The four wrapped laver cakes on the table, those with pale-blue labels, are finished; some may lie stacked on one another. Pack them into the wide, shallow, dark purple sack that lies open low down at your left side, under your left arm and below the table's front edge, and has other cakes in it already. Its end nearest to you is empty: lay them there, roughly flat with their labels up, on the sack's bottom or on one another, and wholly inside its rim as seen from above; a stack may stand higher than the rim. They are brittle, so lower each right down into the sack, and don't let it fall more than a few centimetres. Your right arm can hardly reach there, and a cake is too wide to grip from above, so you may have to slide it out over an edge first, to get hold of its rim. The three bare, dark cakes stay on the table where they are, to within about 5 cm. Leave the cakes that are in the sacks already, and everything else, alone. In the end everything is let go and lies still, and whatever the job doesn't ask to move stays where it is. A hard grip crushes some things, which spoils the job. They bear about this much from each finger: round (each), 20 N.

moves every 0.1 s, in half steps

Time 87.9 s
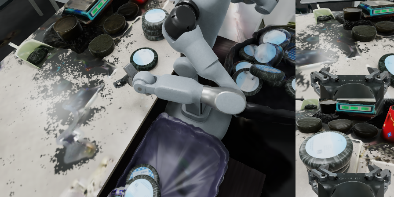C559 R515705555423560520525500597103e638662479 L433700408443556560572499569102e558654331

L516510528496514498484
L530520557495528496484
L545530583493542495488
L551538598490548494500e376476428
L556540606488552495500e345476429
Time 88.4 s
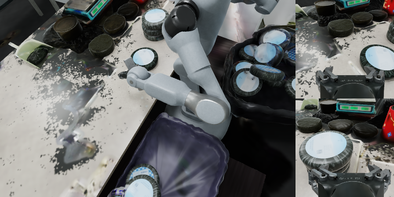C559 R515705555423560520525500597103e638662479 L443707427467562571590500543086e538651321

L560542606486554496500
L556540602486552496500
L554538598487550498500
L548536588488546500500e313486514
L543534579490542499500e331490534
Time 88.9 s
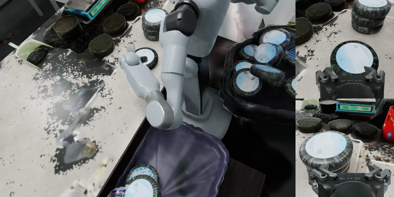C559 R515705555423560520525500597103e638662479 L457716452501570571600500499086e495651318

L530528561491532500500
L523522549492524502500
L513510527496512500500
L503502510e482496505
Le490490499
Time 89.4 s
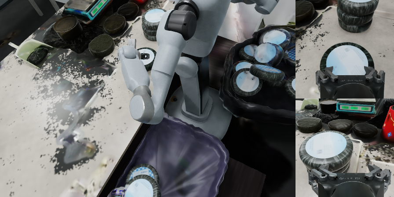C559 R515705555423560520525500597103e639662480 L462719460511574567599499485086e479654325

L497502499
hold
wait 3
R498508504501488497500 L501502518
R496514509502478495500 L504504539497502502500
R496522521504468491495 L511504560494502501500
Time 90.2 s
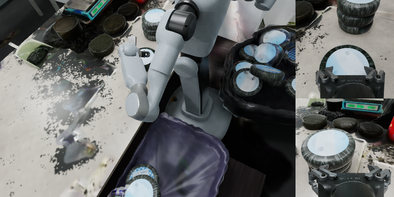C559 R514707555422561513517500599103e640661486 L462720465511574566599499485086e475655328

R492526523505462488495e514464634 L509508564489502504500e338412576
R494530526506460485494e508456643 L510516566486502503500e340408602
R496532521506460485500 L506518572484500504500e351414626
R494532522504460486500 L502522577482500505500e366424645
R492532523504460486500 L502522577483502507500e391436652
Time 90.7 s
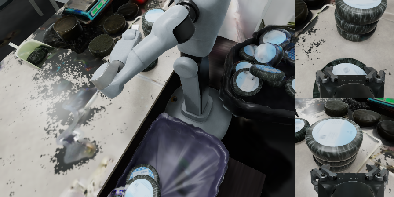C559 R512714560430570486476496597096e638652522 L466722485510580559599499485086e440638355

R494532526505460488495 L500532573486504508500
R493532525505458488495 L505544570486502503500
R494534526506460485494e443444615 L506558563489500501500e473504610
R494532526506460485500 L498566554493500504500
R497530523504460486500 L496566514494498501500
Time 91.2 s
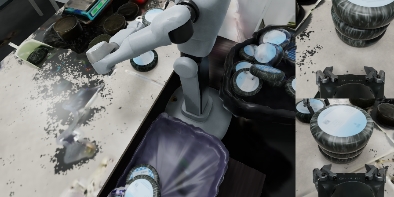C559 R510721564447577465441497581090e625640549 L467734501508585552599501483086e430636381

R496530525506460485500 L498554488
R498526524505466488500 L494536446497502499500e494470478
R498520524504472491500 L494520416e493448451
R493510516502486496500 L484508394
R489500504 L491504388
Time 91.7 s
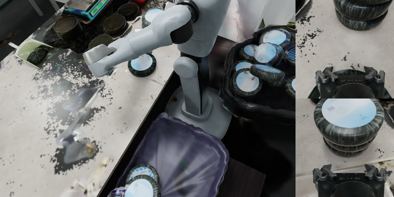C559 R509726568463582457424500565090e612638561 L464740484508585551599501483086e432630371

L489504384
L487502388499498498500
Re497484506 L481502389499490498500
Re498482508 L480500392499486498500
L480502392499482498500
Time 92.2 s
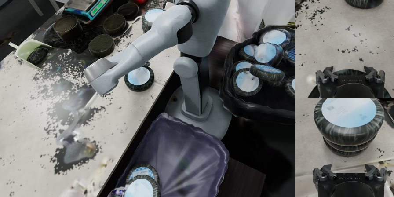C559 R509726568463582457424500565090e612636562 L457740456504585552600501490086e443622345

L477502391499476498500
L475502395499468498500
L476502396499462498500
L480502403499458498500
L483504409499456498500
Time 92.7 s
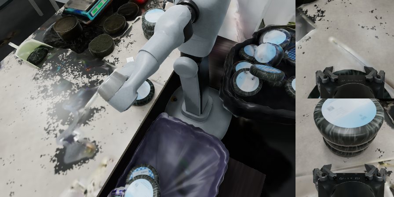C559 R509726568463582457424500565090e612636562 L448740430487585550597501524086e462615324

Re497486506 L486502418501456497500
Re497486506 L490504421500454496500
L495504427498456497500
L501504433499460498500
L506504446499468498500
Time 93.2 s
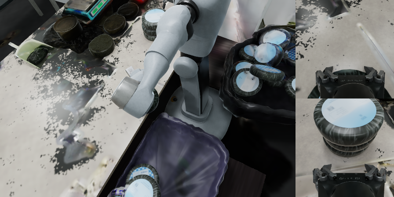C559 R509726568463582457424499565090e611635562 L444740412469585542581500559086e474611316

L508504454499474498500
L509502474499486498500
L508502491e495492503
L506502499e491494505
L505502502
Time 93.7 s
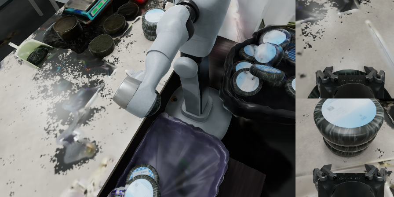C559 R509726568463582457424500565090e611634562 L444740407466586539575500566086e476609315

L505502502
L505502502
L505502502
L504502500
hold
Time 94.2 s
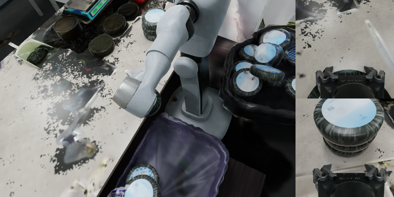C559 R509726568463582457424500565090e611635562 L445740407466586539575500566086e476609315

hold
R491520492 L492490507
R481540483 L485482513503500501500
R471558468 L481456511509504508500
R464560465 L484440500511508515500
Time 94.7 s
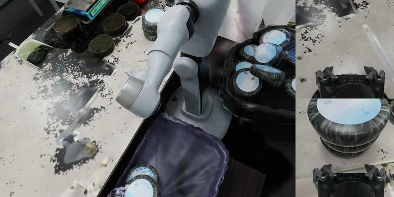C559 R505734565463582457424499565090e608643561 L444735409465583542577500564086e481606314

R460544458497498499500 L502434476513514523500
R456528456497494499500 L518432460516520528500
R445512448498482501500 L542448437510518529500
R440506440498472501500 L548456434507518533500e554424506
R434500425498468501500 L561470438503516533500e523440512
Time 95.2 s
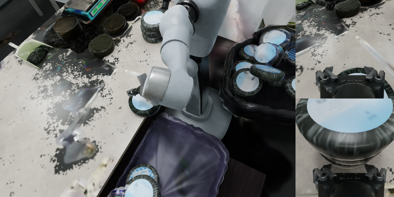C559 R493740553471583452415501553090e597656560 L451720398453566559585517549086e501590311

R434498416499466503500 L564482434496514534500
R439496404499470503500e430526505 L568488441493510532500
R447498399498474501500e437516506 L564492443490506531500
R459498395498478501500 L563492453489506534500
R464498392497480502500 L563496453485504534500e519528489
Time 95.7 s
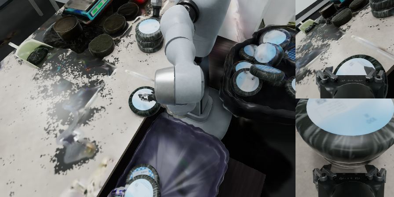C559 R480740530482582446405500532090e581664560 L468716385439553559579548538086e509589310

R471498388494482501500 L567506455481500536500e529546486
R473498387492484502500e456514495 L571512462480502537500
R479498386490486503500e461510497 L565524465475500542500
R483498390489488501500 L559534466471498546500
R486498386489490501500 L549550477469494547500e692594534
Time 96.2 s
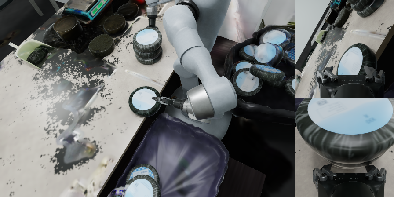C559 R475740504487578439402500522090e572669557 L484720377422538550554581522086e531606310

R487496383489490501500 L540560482468494548500e695606560
R492498392489490501500e468520484 L528570484467492547500
R494498400489490501500e470516487 L521576488467492547500
R496498424494492501500 L516568496472494539500e597618590
R495496438494494501500 L514562497476494530500e583598593
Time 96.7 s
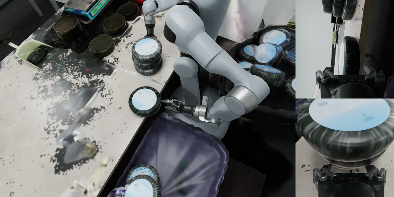C559 R472739481490573433401500515090e565674553 L490735377409515538516599499086e566633327

R496498465 L506536487486494515500
R498500485 L500516491496498505500
R500502496 L498502497
R500502496 L497500502
R502500495 L497498502
R501500497 L497498502
hold
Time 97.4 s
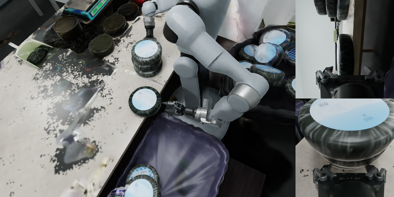C559 R472739479491573432401500514090e564675552 L491738375408513536512599496086e570639333

hold
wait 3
L485500506500500504495
L470498512501500506495
L453498518503500510490e514532529
L447498521502500512490e515540535
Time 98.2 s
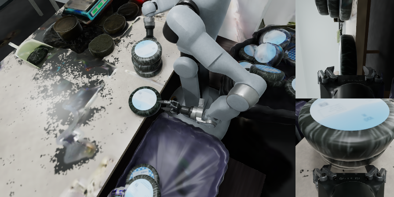C559 R472739478491573432401500514090e564675552 L484737379407506537506600497078e571644336

L451498514502498512490
L459500512503500510491
L481500506502500503490
L494500501500500500490e505504509
L501502497499500498490e507500508
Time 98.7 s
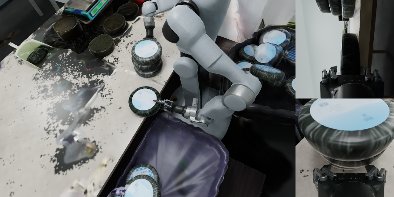C559 R472739478491572432401500514090e564675552 L477737381407500536500600499062e570650339

L502502496500500500490
L503502498500500500490
L502502499497500499490
L500500500500500500490
L503498501500500500490
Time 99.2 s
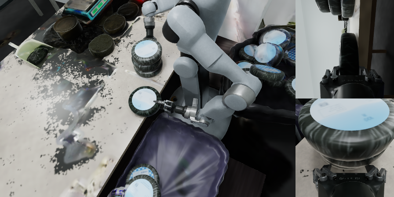C559 R472739478491572432401500514090e564675552 L477737381407501536500600499050e571649339

L502500499500500500490
L500500500500500500495
L500500500500500500495
L508486493499500498495
L515470489498498497505
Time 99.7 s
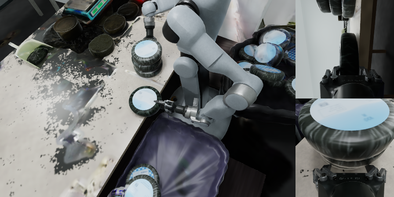C559 R472739478491572432401500514090e564675552 L478736380407502536502600498049e572646339

L529458463499494494500
L538450442500490491500
L553458415499484487500
L558462403498480485500
L561478396497480483500
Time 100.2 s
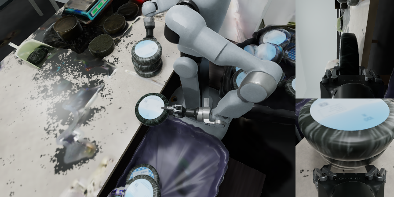C559 R472739478491572432401500514090e564675552 L491726361404513524513599499049e578627337

L560490395496482481500
L548524399495484480500
L541552403495484475500
L523582418495488475500e479514480
L510598428495490475500e471532473
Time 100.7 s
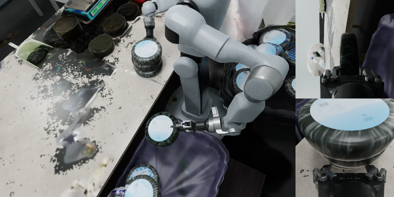C559 R472739478491572432401500514090e564675552 L501738337406534509534594498049e577621335

L493612444495492475500
L488614451498494476500
L484602459498496480500
L483590461497496483500
L487568473498496488500
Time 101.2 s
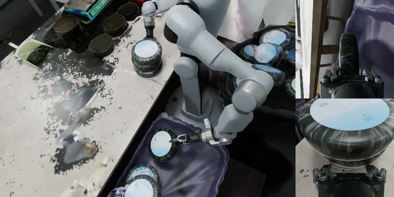C559 R472739478491572432401500514090e564675552 L499764326414551503551586499049e571633331

L488548479497498490500
L493524488
L494506494
L496500498
L496500498
L496500498
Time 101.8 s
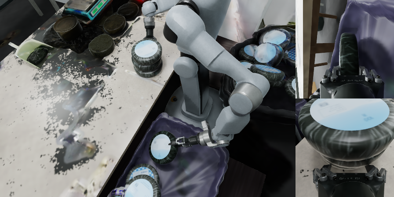C559 R472739478491572432401500514090e564675552 L498768324416554502554584498049e569636331

hold
hold
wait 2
L500504500
L500510500
L500510500
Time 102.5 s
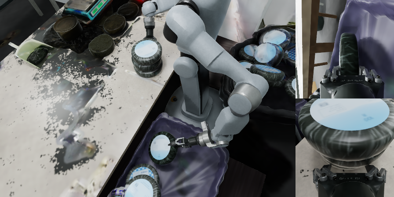C559 R472739478491572432401500514090e564675552 L497769323416554502554584498049e569637331

L502510503
L502512503
L502514503
L504512502
L505512504
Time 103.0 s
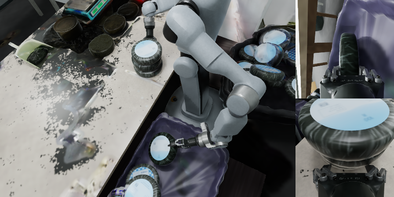C559 R472739478491572432401500514090e564675552 L497772323416554502554584498049e568640332

L505512504
L505512504
L505512504
L505514504
L500500500
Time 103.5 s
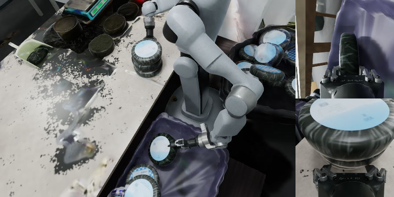C559 R472739478491572432401500514090e564675552 L496774323415553502553585498049e567643332

L500500500500500500500
hold
hold
L504502502
R499500482498498501500 L505506502
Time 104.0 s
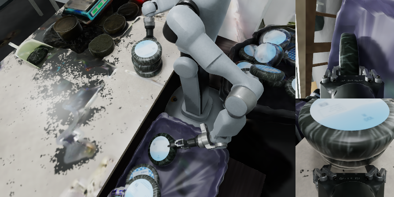C559 R472739478491572432401500514090e564675552 L496774323415553502553585498049e567643332

R497500467 L506510503
R498500439497494502500 L511520503502500499514
R499500422494490501500 L516532505501500497509
R500498410491490500500e465516479 L518536504501500497518
R498500411491492500500e467516478 L518536504502500499513
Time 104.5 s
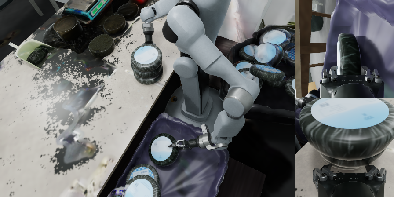C559 R471739462494569428400500508090e558679547 L498780323415553502553585499065e567648335

R500500410493492499500 L518538504500500500522e501538527
R500500410493492499500 L520540503499500498516e502538529
R500500410492492502500 L526532497499498498519
R502502409491492500500 L528524496500498500512
R503502408493492499500 L541516500500498500507
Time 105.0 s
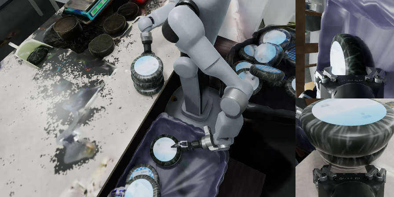C559 R470739443498565424400499503090e551684539 L503787324415553502553585499091e566656340

R502500409493494499500 L551508501
R502500414493494499500 L555494499
R504502417493494499500 L552482498
R504502434493496499500 L546470499
R504502450 L539462501
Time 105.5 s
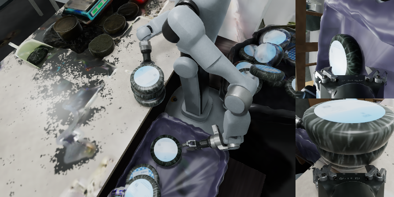C559 R470739422501560420400499498090e545688529 L515783323415553501553585499092e570654341

R503498489 L521474504
R501490518 L507492505
R500468548 L498500505
R493446568
R492420562
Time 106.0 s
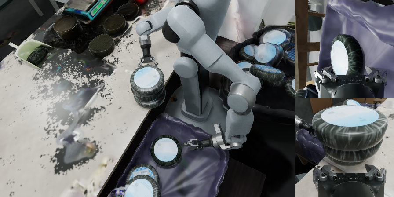C559 R471731429502559419400501498090e546686533 L517781324415553501553585499092e571651341

R493404548e493464552
R496410525e487468542
R497428515
R500462504
R498486504
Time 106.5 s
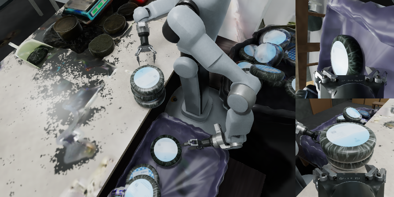C559 R470715434502559419400500498090e543681540 L517781324415553502553585499092e571650340

hold
hold
R495502487500494500500 L490470519502508503495
R490502471500488500500 L480442537503516510495
R492500449500488500500 L471412551505522513494
R494502441500492500500e451490482 L465398564506526515500
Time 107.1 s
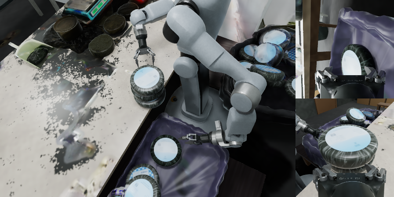C559 R469715427507559419400500491090e537681537 L512768333413547514547588495087e572642337

R502502435e459492484 L464388574505528518500
R506502437 L463390576506526519500e510434485
R509500439 L465392580508526518500e510436490
R507500448 L465390575508524518500
R502502483 L466390577506526519500
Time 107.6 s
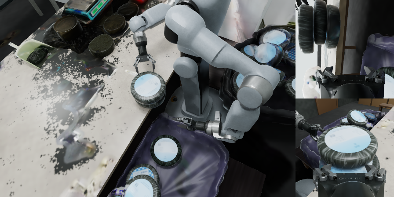C559 R469714414508559419401500490090e530680532 L504741353413531537530595491086e573626332

R495500512500496500500e483482514 L467390579506526519500
R480504557500492500500e480464537 L468392578506524519500
R464510591503490501500 L469392580506524519500e491446489
R464536591504494500500 L474408568506522515500e493456492
R468552573 L475422553505518513500
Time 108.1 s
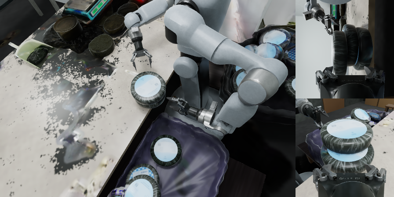C559 R464717428513559420402499483090e527675538 L497716372419515557513599492086e571614328

R486562540 L486458528502510508500
R494564517e494492506 L495486507
R503540501e491490505
R501518506
R498502504
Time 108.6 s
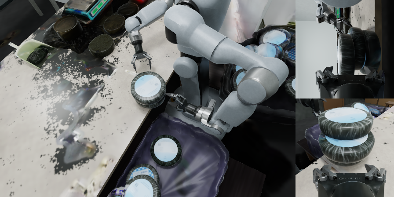C559 R463727432514559420401500483090e527674539 L496712375420513559510599492086e570612327

hold
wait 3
L484500509504502502495
L471500519506506506495
L452500529508508509490
L445502533509510511490
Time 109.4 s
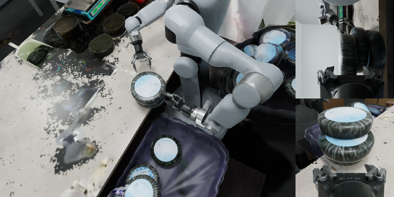C559 R463727432513559420401500483090e527674539 L491712378422509562507600495080e567616325

L451500530509508511490
L459500525506506510490e497542502
L480502514503504505490e504524507
L490502503501500502490
L500502500500498500490
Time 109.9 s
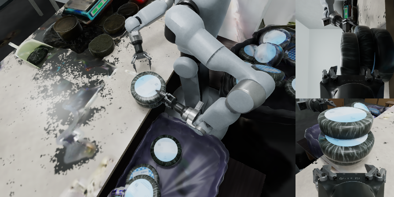C559 R463727432513559420401500483090e527674539 L483712383425501566500600499063e566624325

L498500501500500500490
L498500501500500500490
L498500501500500500490
L499500503500500500490
L499500503502500499490
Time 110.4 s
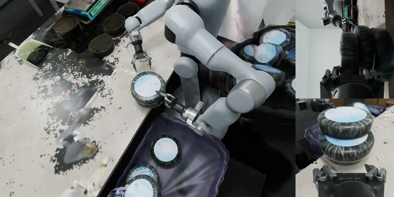C559 R463727432513559420401500483090e527674539 L483712383425501566500600499049e566624325

L500500500502500499490
L500498500500500500495
L500498500500500500495
L503486494499498498495
L507474484499496498505
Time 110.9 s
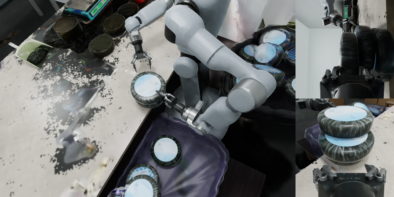C559 R463727432513559420401500483090e527674539 L483711382424502565501600499049e566621325

L509464456500488496500
L507462432499478494500
L507474404499470489500
L508482388500464488500
L515504385499462489500
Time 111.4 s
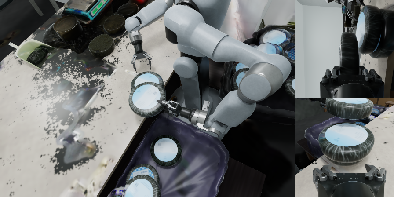C559 R463727432513559420401500483090e527674539 L485704360411508545509600500049e572610329

L525522387498464488500
L531550397497468486500
L536570409495470487500
L536590426495472487500
L539602439496476484500e500554500
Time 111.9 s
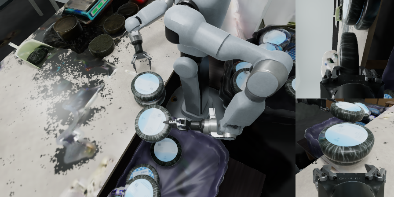C559 R463727432513559420401500483090e527674539 L493720337403519517520598502049e577615335

L537610447495478482500e491560496
L534614458495482482500
L529614465494482485500
L527616466494482485500
L517606474497484486500e486570508
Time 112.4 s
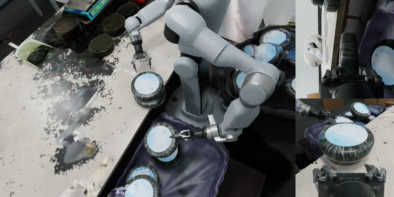C559 R463727432513559420401500483090e527674539 L499749327406533500533594502049e577632337

L510596478496488489500e481564504
L503572489498494492500
L502552492499494494500
L505524493
L503508498
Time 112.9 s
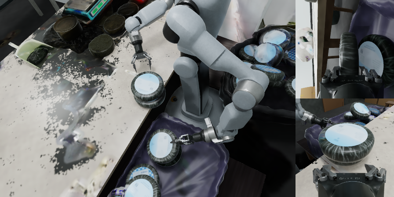C559 R463727432513559420401500483090e527674539 L500762325408538494538593503049e574642338

L503502498
hold
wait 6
R502502487500496500500 L501510497
R504502475 L501518497
R508500457499494498500 L503526498500500500514
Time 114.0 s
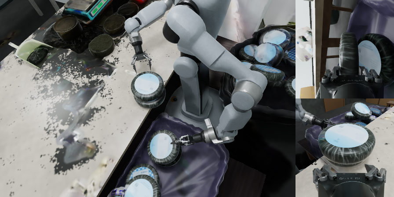C559 R463727429515559421402500482090e526674538 L500765324408538494538592503051e573645339

R509500447 L505532497
R512500440e479500480 L509538500499502498517
R517500440e482500480 L512538500499502498510
R518498439 L519532501499500498521
R519496436 L523528501499500498517
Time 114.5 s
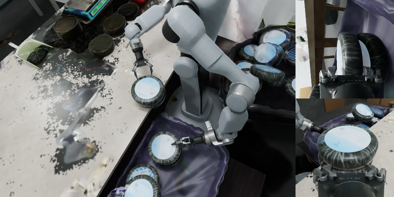C559 R466728416516559421402501481090e522675532 L503773324408538494538592502078e571653342

R520496438 L533520502500500500512
R519496443 L540512502
R513494465 L549502502
R506494483 L549492502
R495488516 L541468511499504498500
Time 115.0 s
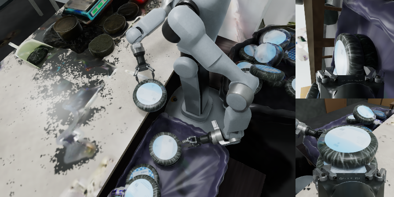C559 R468727408517559421402501480090e521676529 L512773325408538494538593502085e572654344

R490480540 L536450519500508500500e533446497
R479468569 L508426542502518503500e529430486
R476462583 L481412559503526505500
R473460586 L460404576505534509500
R474460588 L452406589506538510500
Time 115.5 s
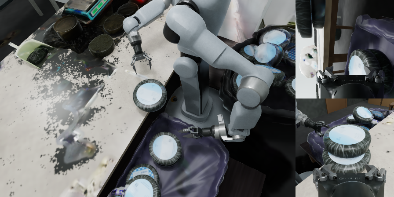C559 R464719426517559421402501480090e522671538 L511754339407534515534594495085e576637338

R478466575e502460547 L451408597507540512500
R480470562e498460540 L453408596505540513500e487444468
R491488533 L458410595507542517500e486456476
R497498511 L457410591507542521500
L464424574506536519500
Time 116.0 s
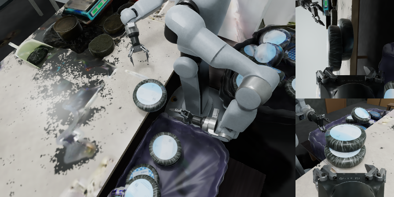C559 R461715436516559421402500480090e523665545 L500732363415519550517598491085e572626330

Re492484509 L473436561505530518500
Re492484509 L487464533503516510500
R500502504 L495488507e505498504
Le509498508
hold
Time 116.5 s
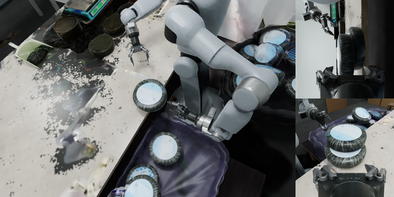C559 R461715436516559421402501480090e522663546 L497725369420513558510599492085e569625328

hold
hold
hold
hold
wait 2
L485500511502504503495
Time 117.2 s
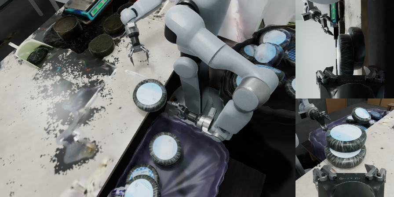C559 R461715436516559421402501480090e522663546 L497725369420513559510599492084e569625328

L470498520506506506495
L451496528509510511490
L444496532510510513490
L448498530509508511490e491544505
L459498525507508508491e496538509
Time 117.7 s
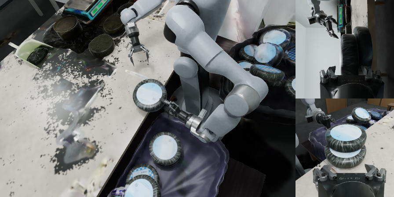C559 R461715436516559421402501480090e522663546 L487725376424503565502600497072e565633326

L476500511503504505490
L490500503501500502490
L498500501500500500490
L498498501500500500490
L498498501501500502490
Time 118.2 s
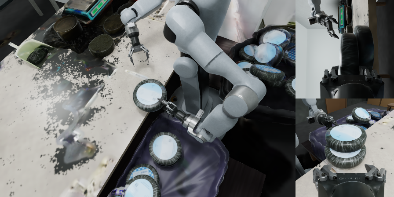C559 R461715436516559421402500480090e522663546 L484725377425502566501600498056e565635327

L498498501501500502490
L498500501500500500490
L498500501500500500490
L500498500500500500490
L500498500500500500495
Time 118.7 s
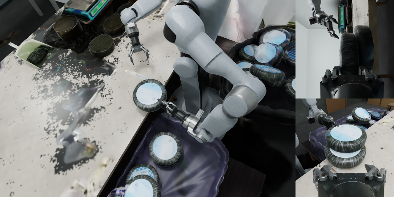C559 R461715436516559421402500480090e522663546 L484725377425501566500600498049e565635327

L500500500500500500495
L503486494499498498495
L508472486498496497505
L511460459499484494500
L510456437500472491500
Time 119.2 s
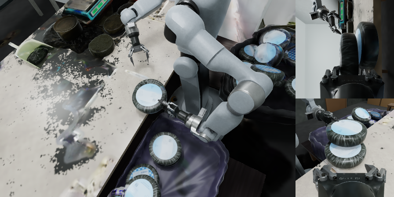C559 R461715436516559421402500480090e522663546 L485720373422504562503600498049e567629327

L519468411499462487500
L520478394500454484500
L526504391500454484500
L530522395499458487500
L532552406496462484500e507502508
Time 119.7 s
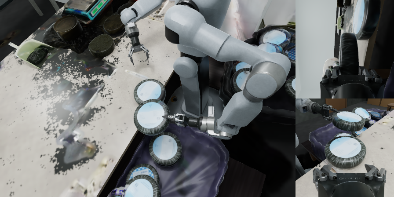C559 R461715436516559421402500480090e522663546 L491718347405515528516599502049e578617335

L535574416494466481500e497514499
L532592436494474481500
L527598443492474482500
L526592453492478482500e492540498
L523582464495482482500e482536489
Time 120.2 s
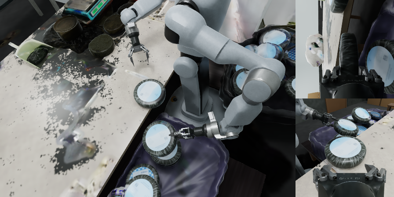C559 R461715436516559421402500480090e522663546 L499742327406534499534594502049e578625336

L514562476498490488500
L510544485498492492500
L506522490498494497500
L503508498e494504494
Le493500492
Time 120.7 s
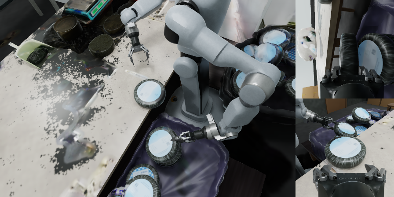C559 R461715436516559421402500480090e522663546 L501749324408538494538592502049e576629335

hold
hold
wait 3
L501510502
L501518502
L505528502500500500514
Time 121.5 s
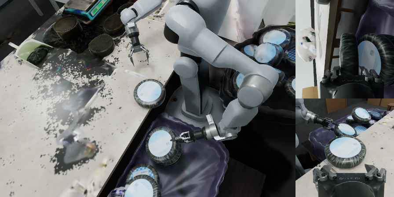C559 R461715436516559421402500480090e522663546 L500752325408538494538593502051e575632335

L509534500
L512540500499500498517
L513538499499500498510
L519534501500500500521
L523532501500500500518
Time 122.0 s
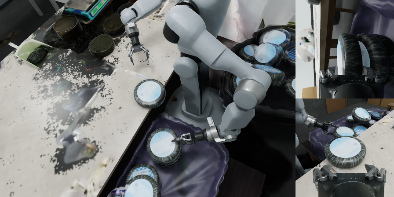C559 R461715436516559421402500480090e522663546 L503760325407537494537593502077e575640338

L535522501501500497512
L544512500
L551498501
L552490503
L541472516500504500500
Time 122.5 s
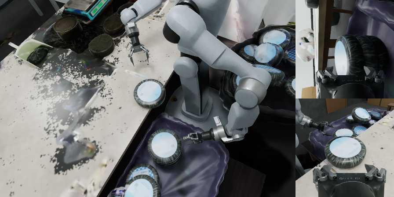C559 R461715436516559421402500480090e522663546 L513760327407537495537593502085e576641340

L531458531501506502500
L501452566502514508500e523468512
L480452599504520511500e519478512
L461454610504522516500
L460456619504524516500
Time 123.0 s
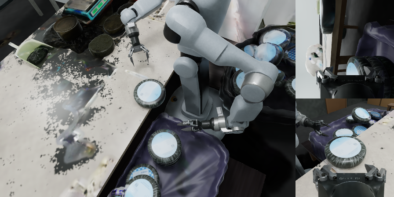C559 R461715436516559421402500480090e522663546 L510748348405529511529596498085e580635342

L459462627503524514500
L457462628503524514500
L462464627503524514500e505510513
L464466626502522515500e507516517
L470472605501516513500
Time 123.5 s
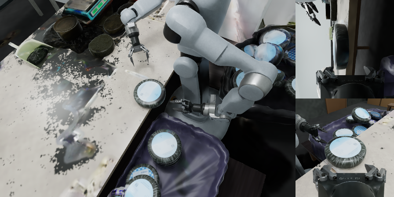C559 R461715436516559421402500480090e522663546 L501740380407516532515599494085e580637343

L475478590501514511500
L488490548500506504500
L496496514
hold
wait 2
L485500506502500503495
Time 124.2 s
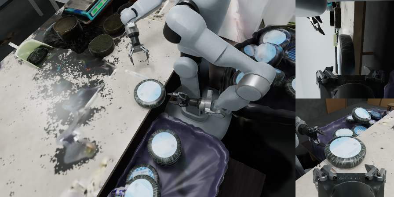C559 R461715436516559421402500480090e522663546 L499737389408513536512599494085e580639344

L469500511504500507495
L450500517506500510490
L443500516505500513490
L446500514505500513490
L456500511503500510491
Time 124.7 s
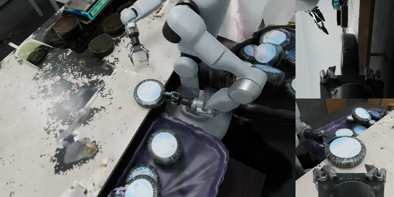C559 R461715436516559421402500480090e522663546 L487737393407502536502600499071e577648345

L478502506502500503490
L491502500501500502490
L499502498500500500490
L497500499500500500490
L497500499500500500490
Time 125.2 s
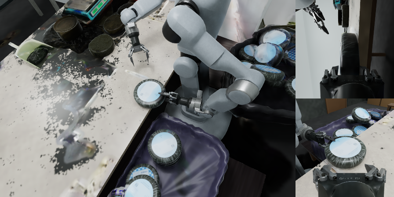C559 R461715436516559421402500480090e522663546 L485737394407501536501600500055e576650346

L499500498500500500490
L499500498500500500490
L499500498500500500490
L499500498498500501495
L499500498498500501495
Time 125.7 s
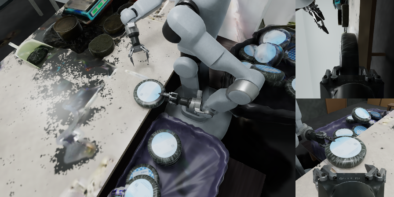C559 R461715436516559421402500480090e522663546 L485737394407501536501600499049e576649345

L504486495500500500495
L510472490499500498505
L519464461500496496500
L523460439501492493500
L527464414500488491500
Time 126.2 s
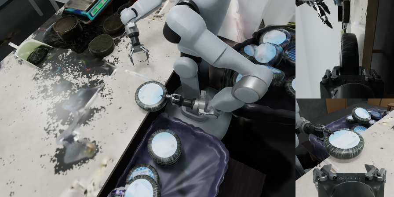C559 R461715436516559421402500480090e522663546 L489731384405505532505600500049e578639342

L531468400500486491500
L532474390500484491500
L534480389499482489500
L531488388498480488500
L530496386498480485500
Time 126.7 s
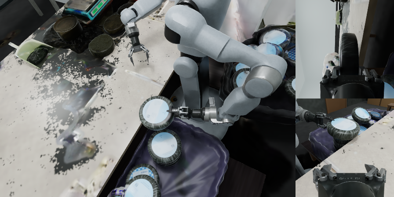C559 R461715436516559421402500480090e522663546 L497726355402515516516599501049e581624339

L522512389496478481500
L517526389494478478500
L508536401496480477500e477476472
L502542409496482477500e469484462
L498538439496488481500
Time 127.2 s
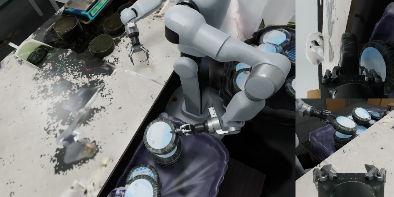C559 R461715436516559421402500480090e522663546 L500735329406535497535594503049e577617335

L500528459498492488500
L497512479499496494500
L499502494e489498488
Le490498490
hold
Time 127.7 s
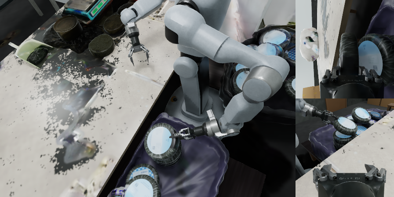C559 R461715436516559421402500480090e522663546 L499738325408539494539592503049e575617332

hold
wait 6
L501510497
L501518497
L502528499500500500514
L504534500499500503505
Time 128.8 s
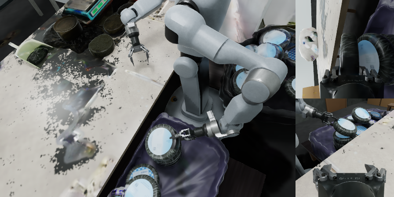C559 R461715436516559421402500480090e522663546 L500741325408538494538592502055e575620333

L509538500498500501518
L512540500500500500514e494538501
L516534500500500500525e497532502
L519530501499500498518
L531520501499500498511
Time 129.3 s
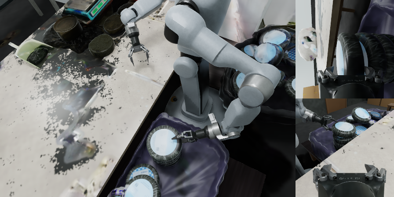C559 R461715436516559421402500480090e522663546 L504748325408538494538593502083e575628334

L540514505
L546504504
L546494504
L545472502
L547456501e524456518
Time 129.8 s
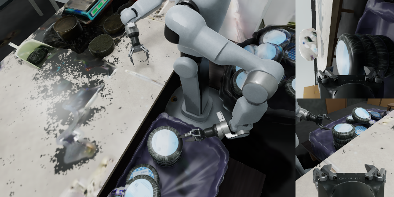C559 R461715436516559421402500480090e522663546 L514745326408538494538593502084e578625336

L539438503e524438518
L531426501
L522432502
L519444505
L509472504
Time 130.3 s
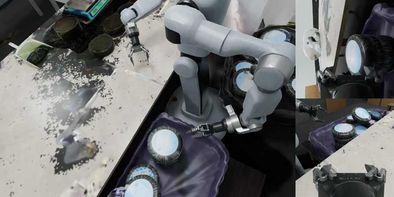C559 R461715436516559421402500480090e522663546 L521729326408538494538592501084e581610339

L504492502
hold
hold
hold
hold
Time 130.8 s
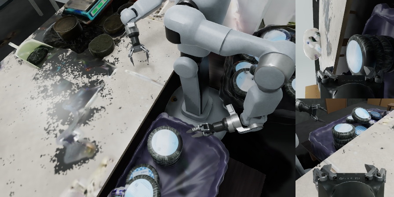C559 R461715436516559421402500480090e522663546 L521729326408538494538593502084e581609339

hold
hold
hold
hold
hold
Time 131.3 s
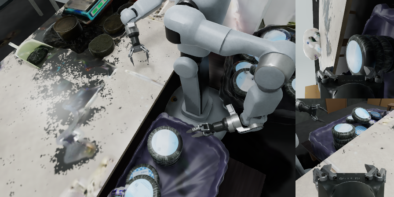C559 R461715436516559421402500480090e522663546 L521729326408538494538592502084e581609339

hold
hold
hold
hold
hold
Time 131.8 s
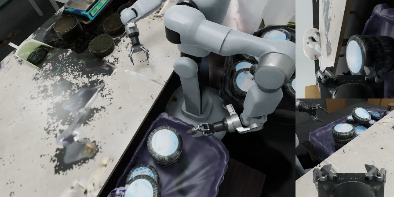C559 R461715436516559421402500480090e522663546 L522729326408538494538592502084e581609339

done
